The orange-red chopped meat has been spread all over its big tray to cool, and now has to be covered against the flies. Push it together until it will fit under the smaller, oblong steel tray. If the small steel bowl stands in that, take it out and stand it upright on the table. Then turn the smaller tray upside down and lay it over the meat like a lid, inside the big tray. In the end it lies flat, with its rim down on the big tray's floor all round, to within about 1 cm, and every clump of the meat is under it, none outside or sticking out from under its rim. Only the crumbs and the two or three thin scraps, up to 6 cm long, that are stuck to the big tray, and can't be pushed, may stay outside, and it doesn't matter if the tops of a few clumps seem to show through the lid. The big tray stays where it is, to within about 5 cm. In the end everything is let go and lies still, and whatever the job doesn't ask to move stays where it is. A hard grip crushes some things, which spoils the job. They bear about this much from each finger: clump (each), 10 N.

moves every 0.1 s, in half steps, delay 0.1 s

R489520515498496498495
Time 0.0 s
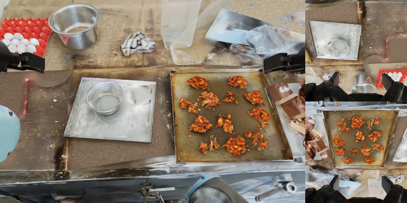C559 R583615342498589545400499498087 L420614343500589546400499502087

R478540529495490497495
R464568549491484496500
R459578556489482496500
R450596570485478495500
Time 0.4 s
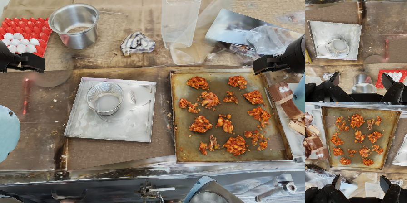C559 R579622348497591541400501492082 L420614343500589546400499502087

R443606576484474493500
R438616583482472494500
R438616581484472493500
R440616583484474493500
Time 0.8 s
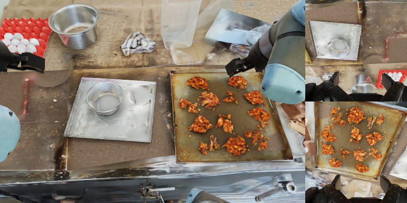C559 R570639360496594533403503477082 L420614343500589546400499502087

R440612583484474493500
R440612583484472493500
R440612583484472493500
R440614583484472493500
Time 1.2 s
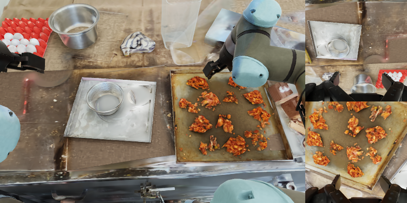C559 R558663378495598521409504458082 L420614343500589546400499502087

R439614585484472493500
R439612585484472493500
R440612583484472493500
R447602575484476493500
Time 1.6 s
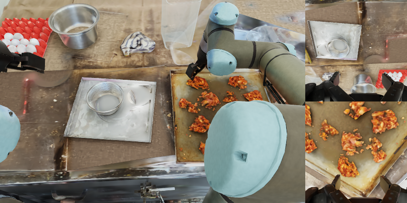C559 R548681391496599511417503444082 L420614343500589546400499502087

R451592566486478493500
R460574554489482494500
R467564544491484496500
R483534524496492499500
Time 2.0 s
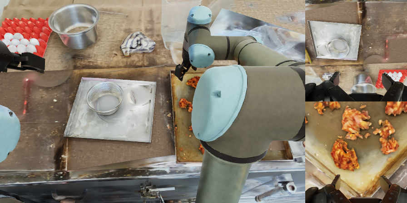C559 R538700405500600501427501432082 L420614343500589546400499502087

R492514510
hold
hold
R500512500
R500522500
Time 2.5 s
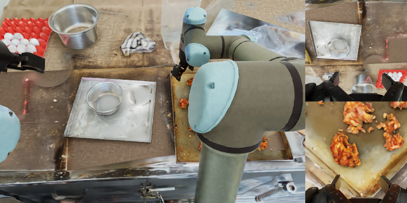C559 R536703407500600500429500430082 L420614343500589546400499502087

R500546500500500502500
R498560500499498504500
R498558500
R500544500
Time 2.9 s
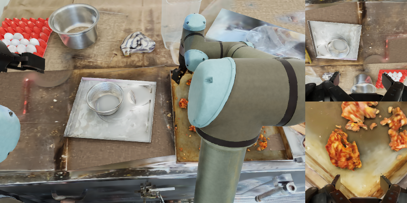C559 R536711407499600500429499430082 L420614343500589546400499502087

R505522485
R508512472
R514502450
R517498439
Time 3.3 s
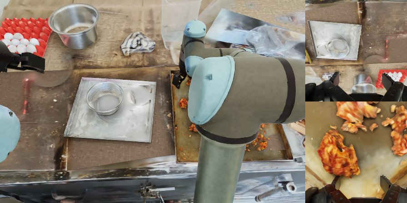C559 R537715404498600500429499429082 L420614343500589546400499502087

R522498430
R524498431
R531500434
R535500437
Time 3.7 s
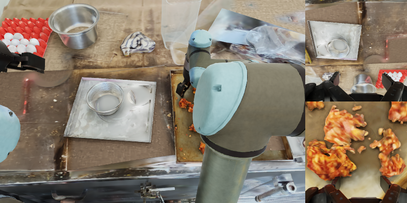C559 R541715392498600500429499429082 L420614343500589546400499502087

R540500440
R540500440
R540498440
R538500439
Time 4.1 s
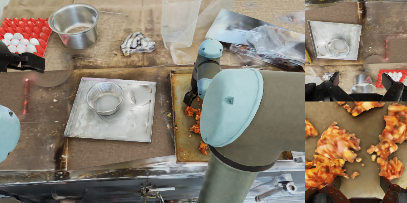C559 R548715380498600500429499429082 L420614343500589546400499502087

R532500450
R526500460
R512486481
R503472495
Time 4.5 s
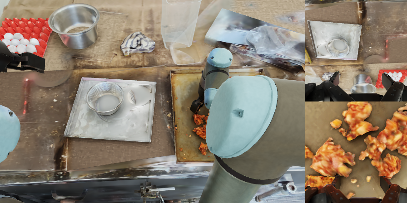C559 R553715372498600500429499429082 L420614343500589546400499502087

R487446497500492500473
R477426489502484500473
R453436451502460502475
R436460420502442502490
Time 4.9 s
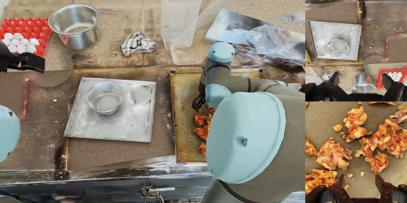C559 R551705369498600500434499425060 L420614343500589546400499502087

R430480403500434500500
R436482414502440500500
R456488438500456500500
R468492458500470500500
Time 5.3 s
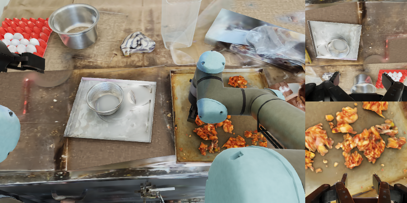C559 R539701354498600500467500406055 L420614343500589546400499502087

R486496483500488500500
R494498491
hold
hold
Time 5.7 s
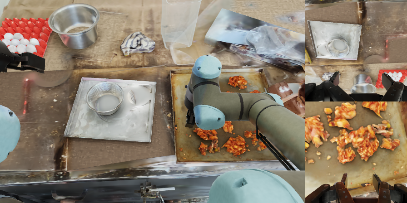C559 R536700350498600500476500403055 L420614343500589546400499502087

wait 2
R500514498500504500500
R497526495500508500500
R496552493500512500500
R496566493498510500500
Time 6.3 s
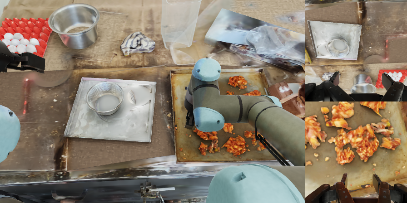C559 R536703350498600501473500404055 L420614343500589546400499502087

R497562495498506500500
R497546497
R514522499
R533512499
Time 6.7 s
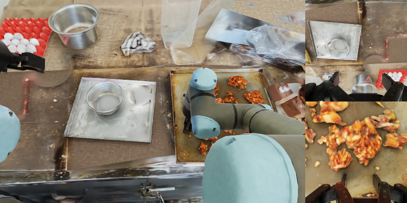C559 R536712349498600500469499405055 L420614343500589546400499502087

R557502500
R570502501
R577500508
R577502514
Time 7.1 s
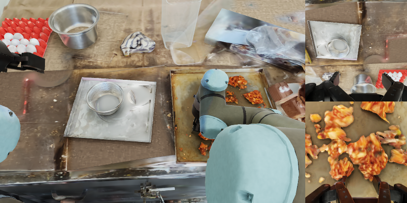C559 R545713349498600500469499405055 L420614343500589546400499502087

R563502515
R552502515
R524482509
R507464505
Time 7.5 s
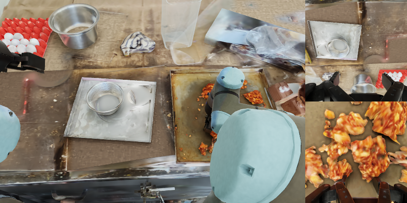C559 R557714351498600500469499405055 L420614343500589546400499502087

R492442481500520500529
R488436462500540500529
R488456427500578498528
R489482404498602498515
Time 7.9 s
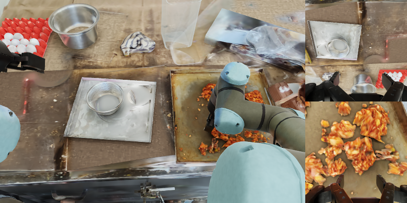C559 R557705348498600500458499409069 L420614343500589546400499502087

R490500390496620499500
R490498390498620500500
R492498406498604500500
R495498419498586500500
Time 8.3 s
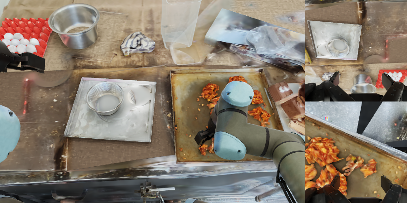C559 R555703327498600500406498465085 L420614343500589546400499502087

R497498447498556500500
R498500464500538500500
R499500484500518500500
R499502494500508500500
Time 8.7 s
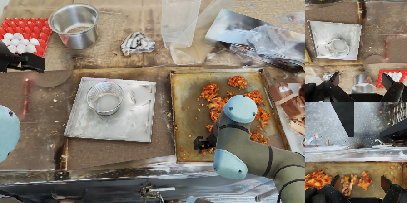C559 R554702318498600500400498501085 L420614343500589546400499502087

R500500500
hold
hold
hold
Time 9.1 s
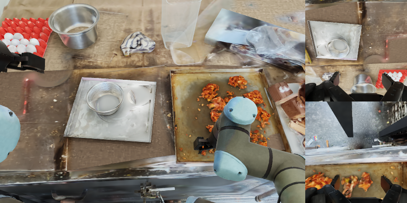C559 R554702317498600500400498502085 L420614343500589546400499502087

hold
R500514500
R500526500
R500550500
R500564500
R500560498
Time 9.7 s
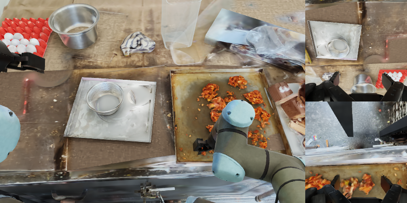C559 R554708318498600501400498502085 L420614343500589546400499502087

R500546498
R514522499
R527512500
R546502513
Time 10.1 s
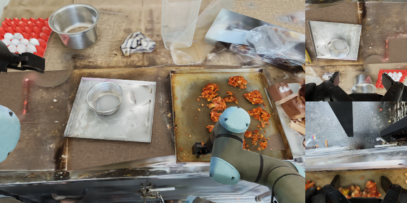C559 R555716318498600500400498502085 L420614343500589546400499502087

R555502525
R559500538
R556500543
R545500537
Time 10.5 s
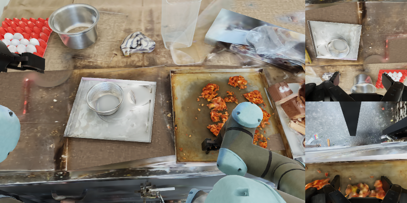C559 R564716322498600500400498502085 L420614343500589546400499502087

R535502531
R516482515
R505462503
R523440511500524500489
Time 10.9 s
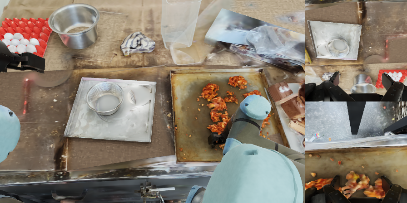C559 R570714327498600500400498502085 L420614343500589546400499502087

R547436527498544500489
R590454556498578500490
R613478570498594498500
R634496579498608498500
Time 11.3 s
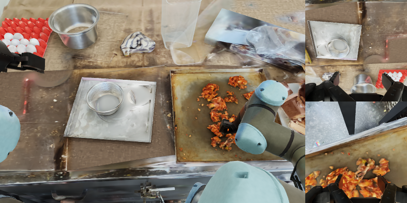C559 R578705332498600500404498526074 L420614343500589546400499502087

R632496580498606498500
R632494582498606500500
R632494582498606500500
R618496573498596500500
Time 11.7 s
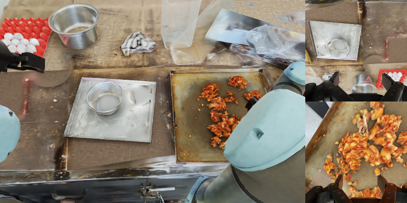C559 R605704349498600500450499586074 L420614343500589546400499502087

R604498563498584500500
R573498544498560500500
R554498531498544500500
R524500515500522500500
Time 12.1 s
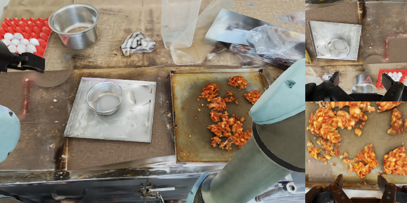C559 R623703359498600500497500600074 L420614343500589546400499502087

R511500506500510500500
hold
hold
hold
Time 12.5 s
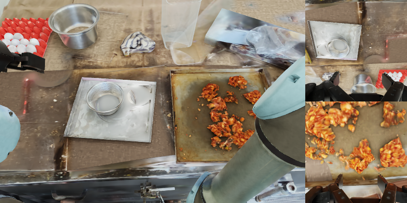C559 R625703361498600500504500600074 L420614343500589546400499502087

hold
R500512500
R500526502
R500550502
R500564502
R498560502
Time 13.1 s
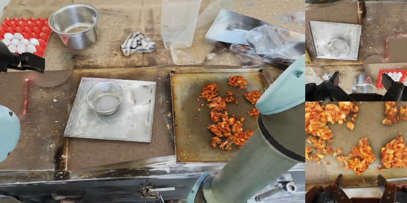C559 R625709361498600500504500600074 L420614343500589546400499502087

R498546502
R491522516
R484510528
R470500550
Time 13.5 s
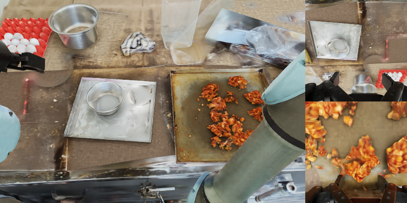C559 R625716362498600500504500600074 L420614343500589546400499502087

R459502558
R456500551
R458500534
R478482513
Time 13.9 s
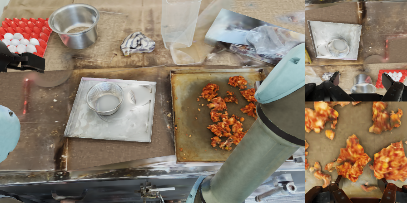C559 R618716371498600500504500600074 L420614343500589546400499502087

R495464503
R507440531500482500460
R506430566502462500460
R499444617502434500460
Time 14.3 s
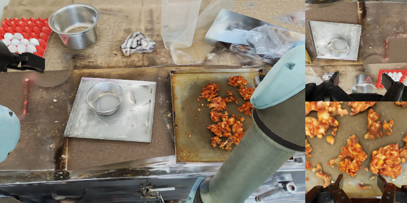C559 R617708375498600500498500600064 L420614343500589546400499502087

R493468639502422500467
R489486650502416500482
R490488641502420500492
R490492605500440500500
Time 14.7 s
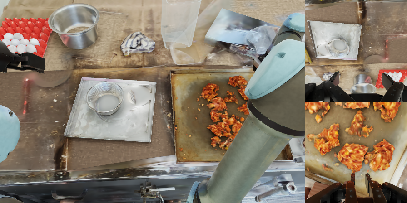C559 R616702397498600500457499590024 L420614343500589546400499502087

R491494573500458500500
R496498529500482500500
R499500513500492500500
hold
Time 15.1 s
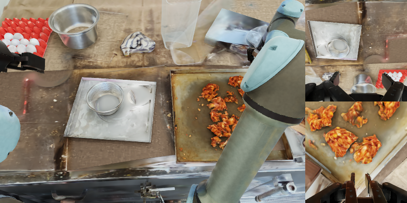C559 R615700412498600500432499573024 L420614343500589546400499502087

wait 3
R498514502
R498528502
R498552500
R498566498
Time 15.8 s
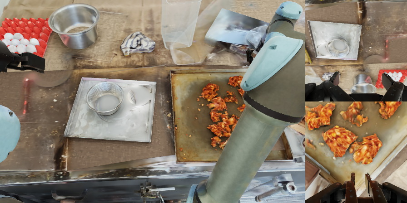C559 R615702413498600500432499573024 L420614343500589546400499502087

R498562498500498500500
R498546498
R481524490
R465510479
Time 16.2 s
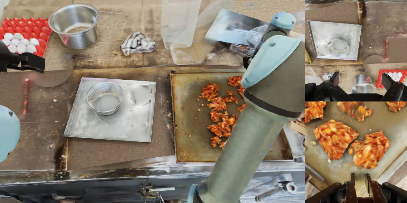C559 R614713412498600500431499573024 L420614343500589546400499502087

R448500460
R444496449
R440496439
R440496439
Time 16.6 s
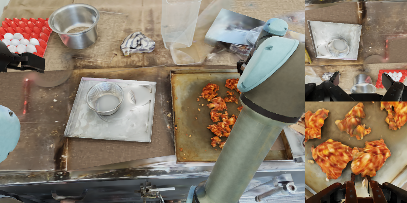C559 R607714406498600500431499572024 L420614343500589546400499502087

R450496449
R458496458
R479482480
R494468493
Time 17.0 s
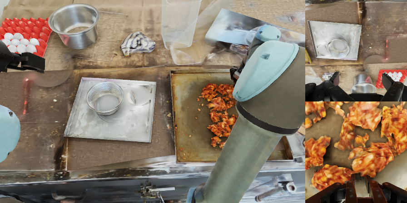C559 R597713396498600500431499572024 L420614343500589546400499502087

R510432498500508500532
R515404493500518500532
R522382469500544500530
R524382448500564500518
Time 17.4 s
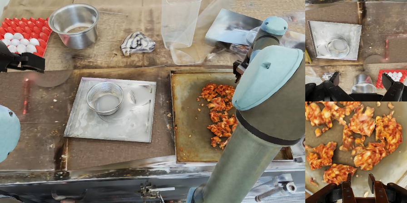C559 R598701394498600500437499578043 L420614343500589546400499502087

R523388436500572500506
R519398438498566500500
R515428456498548500500
R512450471500532500500
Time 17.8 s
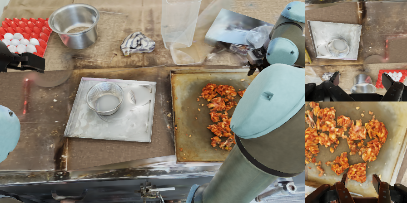C559 R602681384498600500474500597055 L420614343500589546400499502087

R506478489500514500500
R503488495
hold
hold
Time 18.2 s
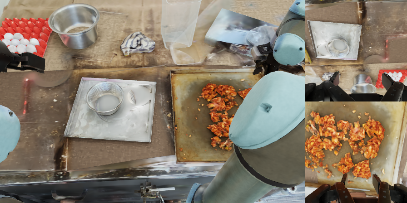C559 R603677381498600500484500599055 L420614343500589546400499502087

hold
hold
L511516512496492501460
L519534522492486500460
L533558540488474501460
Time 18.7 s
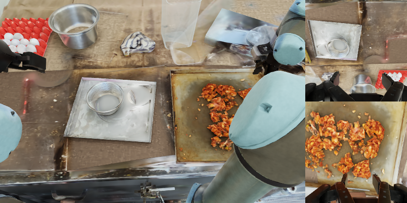C559 R603677381498600500484500599055 L421614344500589546400499501087

L539570547485470499473
L552588560482462500489
L557600565478458501500
L563606572476454501500
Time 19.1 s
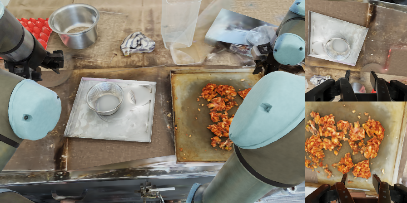C559 R603677381498600500484500599055 L429629354491593534402498479043

L563604572476452501500
L563604572477452499500
L564604570477452499500
L565604572477454499500
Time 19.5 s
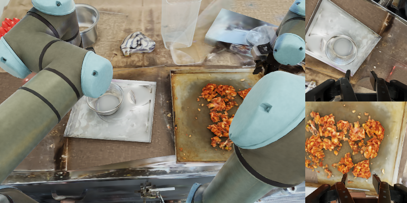C559 R603677381498600500484500599055 L441648367483597516413493451043

L565604572476454501500
L564606570476454501500
L562606570476454501500
L557594563480458500500
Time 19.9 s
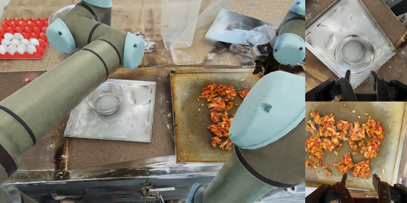C559 R603677381498600500484500599055 L453668380481598495431483429043

L549582557482462500500
L538564543485470499500
L530554536488476501500
L516528519494488499500
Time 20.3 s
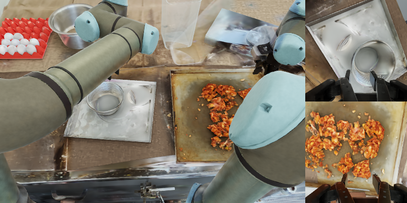C559 R603677381498600500484500599055 L461682390484597480449475418043

L508512509
hold
hold
hold
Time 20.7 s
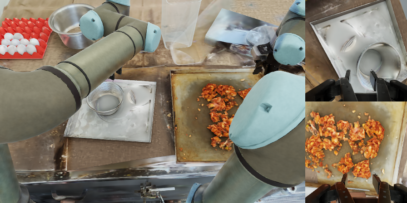C559 R603677381498600500484500599055 L463685392485596478452473417043

L497512497
L497524495
L494544489
L491556488
L489566486
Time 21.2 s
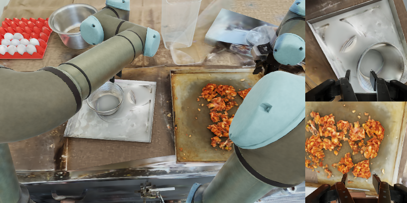C559 R603677381498600500484500599055 L463688391485596478452474417043

L491564486
L491554488
L494542489
L497522497500500502460
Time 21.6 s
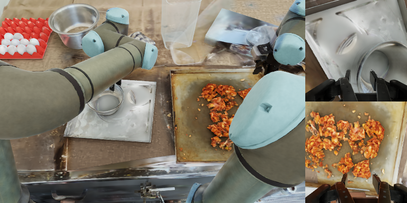C559 R603677381498600500484500599055 L461700388485596478452474417043

L498508498500500502460
L500498500500500500460
L500498500500500500473
L500498500500500500489
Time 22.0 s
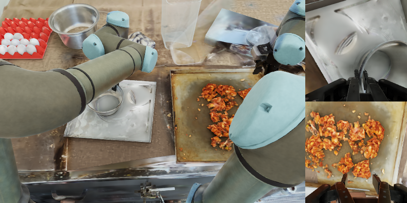C559 R603677381498600500484500599055 L461702388485596478452473417010

L500498500500500500490
L500498502500500500490
L500498502500500500490
hold
hold
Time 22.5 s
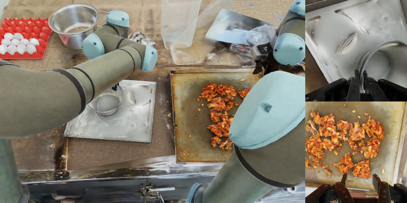C559 R603677381498600500484500599055 L461702388485596478452473417009

hold
L496482499
L492464500
L470432502
L450414507
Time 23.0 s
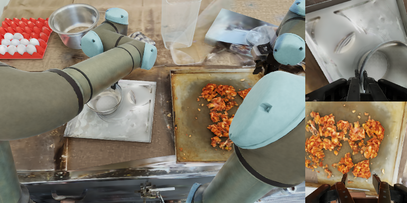C559 R603677381498600500484500599055 L459698388485596478452473417009

L406434508
L377470510
L355498509
L357500509
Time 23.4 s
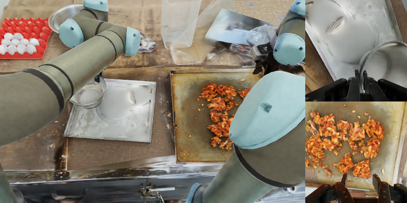C559 R603677381498600500484500599055 L442688389485596478452473416009

L355500509
L355500509
L361514510
L367530510
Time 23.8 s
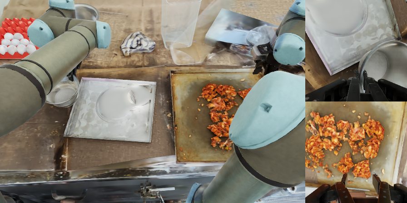C559 R603677381498600500484500599055 L418688391485596478452473416009

L408540508
L442540504
L480526502
L489514498
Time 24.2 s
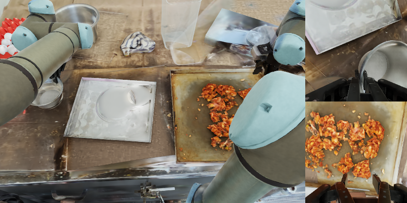C559 R603677381498600500484500599055 L399694392485596478452473416009

L500502500
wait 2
L500512500
L500524500
L500532498
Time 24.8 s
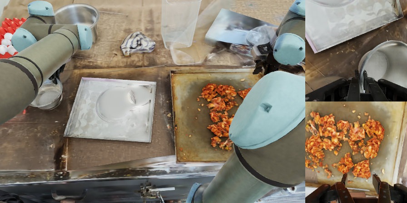C559 R603677381498600500484500599055 L399695392485596478452473416009

L500530498
L500520498500500500535
L500512500500500500535
L500506498500500500535
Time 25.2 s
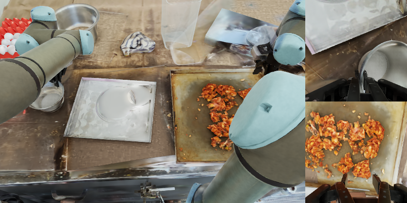C559 R603677381498600500484500599055 L399701392485596478452474416014

L500504498498500500524
L500502498498500500511
hold
hold
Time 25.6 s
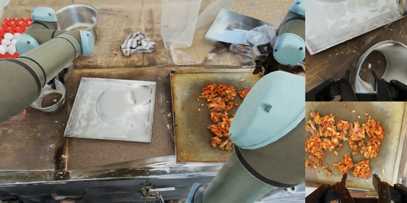C559 R603677381498600500484500599055 L399701392485596477452473417043

L503484505
L506468509
L516432517
L525406523502498500500
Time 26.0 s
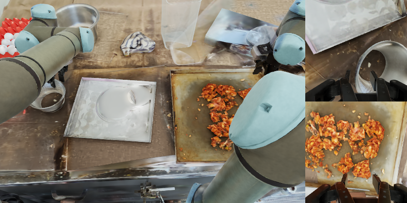C559 R603677381498600500484500599055 L399698393485596477452472417043

L567424526505490497500
L604458525507482496500
L636496524507476496500
L642506524510474498500
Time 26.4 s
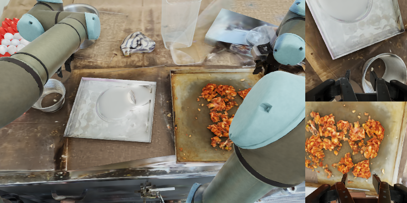C559 R603677381498600500484500599055 L409687397487597479456475413043

L648516523509474496500
L647518519509474496500
L647520519507474496500
L648518521509472496500
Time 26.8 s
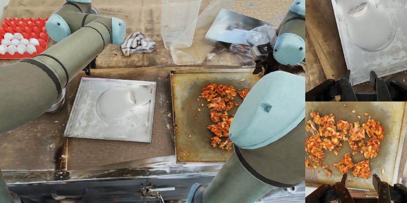C559 R603677381498600500484500599055 L439689402493598484473482405043

L640518521507474496500
L633516520507476496500
L599512515506482499500
L572510509504488499500
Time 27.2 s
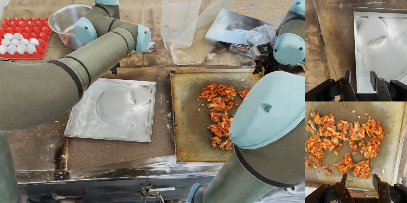C559 R603677381498600500484500599055 L464692406497599488488488401043

L531504503502494500500
L515502503
hold
hold
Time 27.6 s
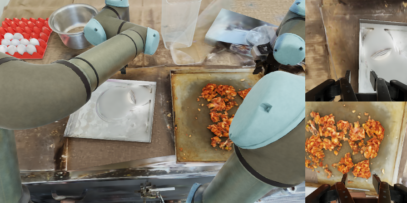C559 R603677381498600500484500599055 L471693406498599489493489401043

hold
L502514498
L499530496
L498550492
L498560492
L500566492
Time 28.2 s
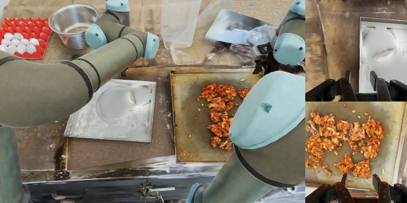C559 R603677381498600500484500599055 L471699406498599489493489401043

L500564492
L500556492
L498548492
L501526496500500500460
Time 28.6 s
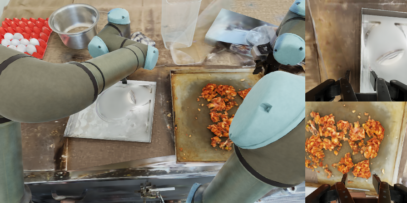C559 R603677381498600500484500599055 L470710405498599489493489401043

L502508498500500500460
L502498498500500500460
L500498498500500500473
L500498500500500500488
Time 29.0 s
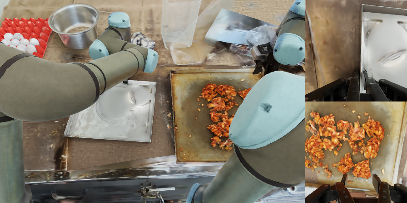C559 R603677381498600500484500599055 L470712404498599489493489401007

hold
hold
L504480499506502499500
L508464498512502499497
R489486498500492500500 L518422496526506498497
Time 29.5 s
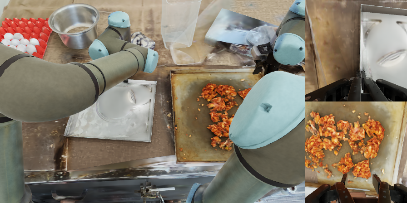C559 R603677381498600500484500599055 L470711404498599490493490401003

R477472497500484500500 L525394495536508496497
R450434496502466500500 L536368486546514494497
R430406497502454500500 L543366480546516494496
R413382496502442500500 L551368473547520492496
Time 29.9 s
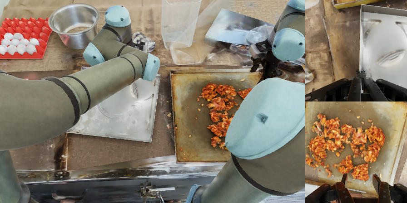C559 R597670380497600499471500596055 L476691403501599515486515402003

R409380495502438500500 L557370469547522490496
R408378493502438500500 L563378460546526488496
R407378494502438500500 L568378453546528488496
R405380494502438500500 L569386442546532484496
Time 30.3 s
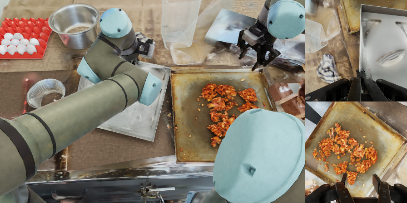C559 R581648379498600499437499577055 L487667396512590542474544414003

R402382493502436500500 L570388436547534482496
R390396491502434500500 L570396428548540477496
R379408491502432500500 L571398421548544475496
R365432490502432500500 L565406414547550469496
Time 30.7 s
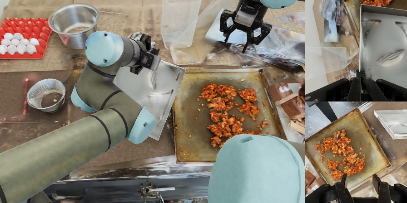C559 R565630378498600499414499550055 L498649386531573560466568435003

R359446490502432502500 L561410411544552466496
R352464489502434502500 L550424418539556461496
R352466489502434502500 L543434423534558460496
R357470490502438500500 L532452438528558461496
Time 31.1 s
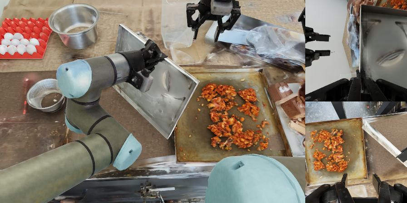C559 R539619376498600500400498509055 L510632370565545562467589469003

R363472489502440500500 L527460445523556462497
R398480491500456500500 L518474468514542472497
R429486495500468500500 L512482479510530481497
R469494499500486500500 L505492493505514493497
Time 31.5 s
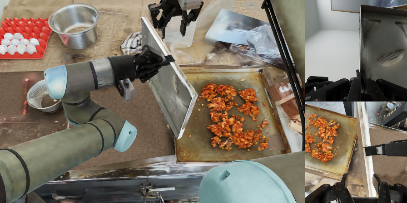C559 R515614375498600500404498472055 L515624360591518539484598493003

R485498499500494500500 L502498498502506498497
hold
hold
hold
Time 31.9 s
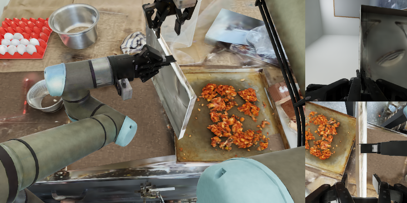C559 R511613374498600500406498466055 L516623359593514533486599496003

hold
R493512497500498500500
R489528496
R487552495
R491564496500498500500
R495560497
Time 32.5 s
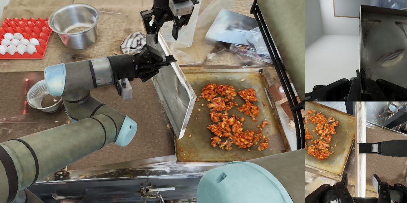C559 R509619374498600500406498465055 L516623359593514533486599496003

R498548498
R498522498500498500460
R500506498500498500460
R500496498500498500460
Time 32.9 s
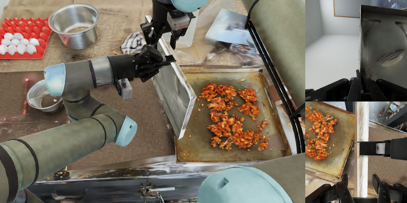C559 R509627374498600499406498465046 L516623359593514533486599496003

R500498498502500500463
R498498498500500502472
R498498498500500502473
R498498498500500500473 L498500498500500500532
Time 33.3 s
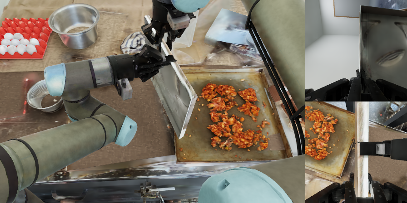C559 R509627374498600500407498464028 L516623359593514533486599496003

L494500499500500500532
L478498493500500500532
L462496486500500500520
R525502501500502498490 L429490472498498500506
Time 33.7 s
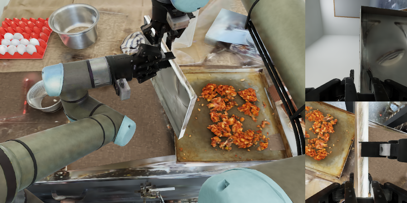C559 R509627374498600500407498464028 L515622359593514533487599496028

R547504500501504496490 L406486463498496502500
R577506498501508494490 L385476449495490507500
R587508495502510491490 L381472440496486511500
R610510497502512489490 L377466434495482513500
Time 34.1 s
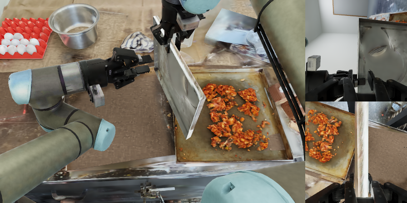C559 R518627374500600500405500468028 L496619351591517537484599494034

R620510497502512489490 L380468436495482513500
R628510497502512489490 L409474450494486510500
R626510495502512489490 L437484466497490507500
R626512495501512487490 L472496486
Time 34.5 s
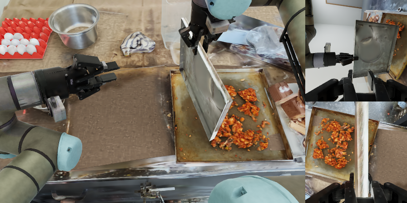C559 R537629373506600501404506474028 L478613341586524545478597490034

R628510495501512487490 L489500494
R628512495501512487490 L500504500
R628510495503514487490 L500504500
R626512495503514487490 L500504500
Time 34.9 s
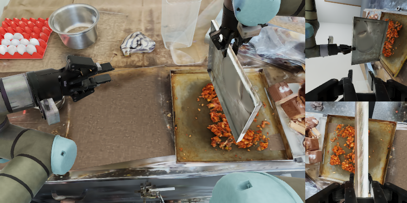C559 R563631372515599501403515483028 L475612339585525546477597489034

R626510495501514487490 L500504498
R628512495502512489490
R628510495501512487490
R616512495502512489490
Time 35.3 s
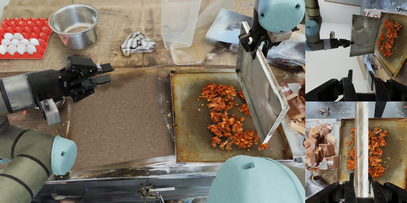C559 R586633372522598501403522492028 L475612339585526546477597489034

R603508496500510490490
R584510498501508494490
R571508497501506494490
R540506497501504496490
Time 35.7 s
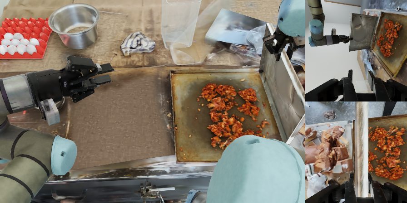C559 R603634371527596501404527497028 L475612339585526546477597489034

R518504498
hold
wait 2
R487514499499500494490
R475526499498500490490
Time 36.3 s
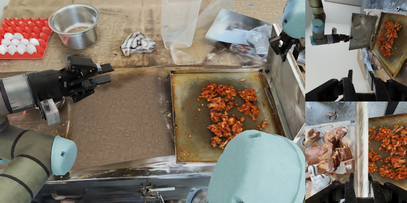C559 R608635371529596501404529499028 L475612339585526546477597489034

R451548498498500482490
R436558499501502475490
R424570498500500469490
R426570498500500469490
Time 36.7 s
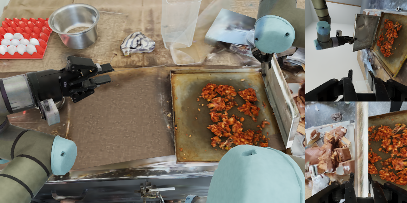C559 R599644371541591500409541499028 L475612339585526546477597489034

R428572499500500469490
R430572499501502467490
R431572501501500465490
R432572498501500465490
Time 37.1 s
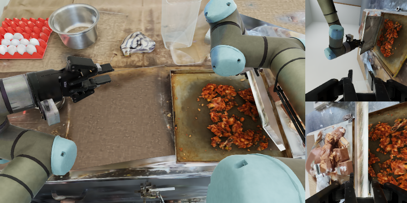C559 R585657371559581500419559499028 L475613339585526546477597489034

R432574498500500463490
R430576499500500461490
R430582499499500457490
R433584500499500457490
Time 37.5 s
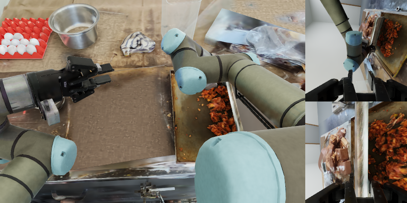C559 R574669371574567500433574500028 L475613339585526546477597489034

R441584501501500459490
R447582501501500465490
R461582500502498489514
R472582502501498512506
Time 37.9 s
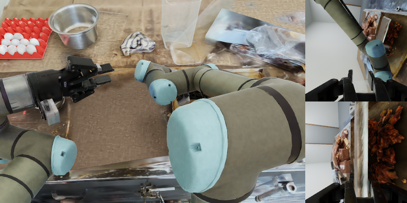C559 R563684370589546500454589499028 L475613339585526546477597489034

R482576500499498533516
R487570499498500539510
R487556499499500531510
R485544499499500516500
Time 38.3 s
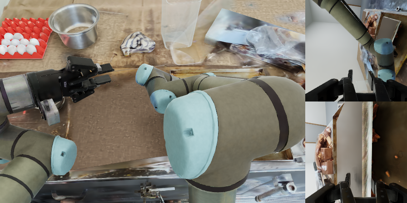C559 R558699371582558501442582499043 L475613339585526546477597489034

R479530498
R473522498
R471510500
R472504502
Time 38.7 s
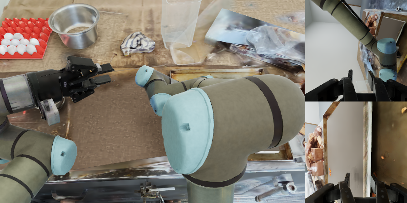C559 R555705370577563501437577499045 L475613339585526546477597489034

R484500501
R492500500
hold
hold
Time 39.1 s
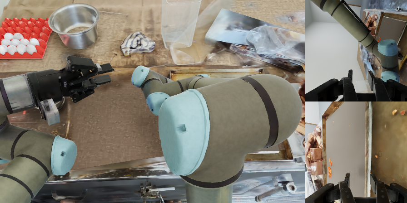C559 R552706370577563501437577499045 L475613339585526546477597489034

R488492501
R477482499
R451450502501500504500
R435424504501502506500
R456392514502502518500
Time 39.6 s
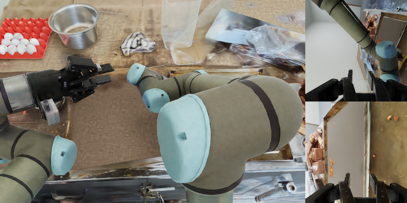C559 R548703370577564500436577498045 L475613339585526546477597489034

R490380519502502528500
R536376523501500541500
R557384527501500543500
R575388527500500545500
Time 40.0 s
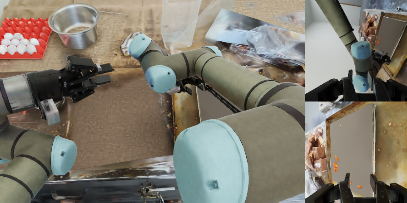C559 R545680374563578500422563500045 L475613339585526546477597489034

R574388529501500543500
R573388527499500543500
R573388527501500543500
R571394524501502541500
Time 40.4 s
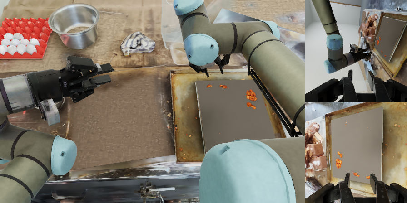C559 R557662378542591500409542500045 L475613339585526546477597489034

R564402523500502539500
R547428518500500529500
R534448513500500520500
R515476505502500508500
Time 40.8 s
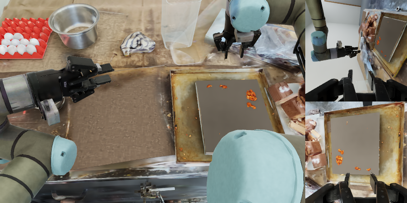C559 R570643382518598499402518500045 L475613339585526546477597489034

R507488503
hold
hold
hold
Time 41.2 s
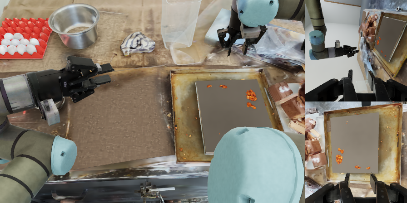C559 R571641383515599500401515500045 L475613339585526546477597489034

hold
hold
hold
hold
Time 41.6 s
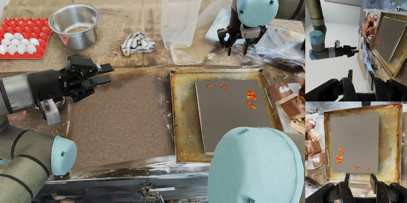C559 R571641383515599500401515500045 L475613339585526546477597489034

hold
hold
hold
hold
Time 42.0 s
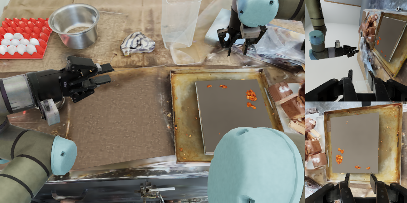C559 R571641383515599500401515500045 L475613339585526546477597489034

hold
hold
hold
hold
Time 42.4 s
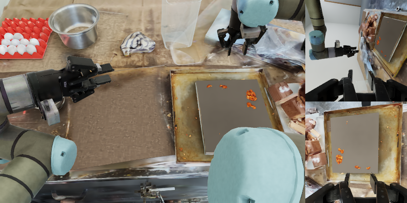C559 R571641383515599500401515500045 L475613339585526546477597489034

done
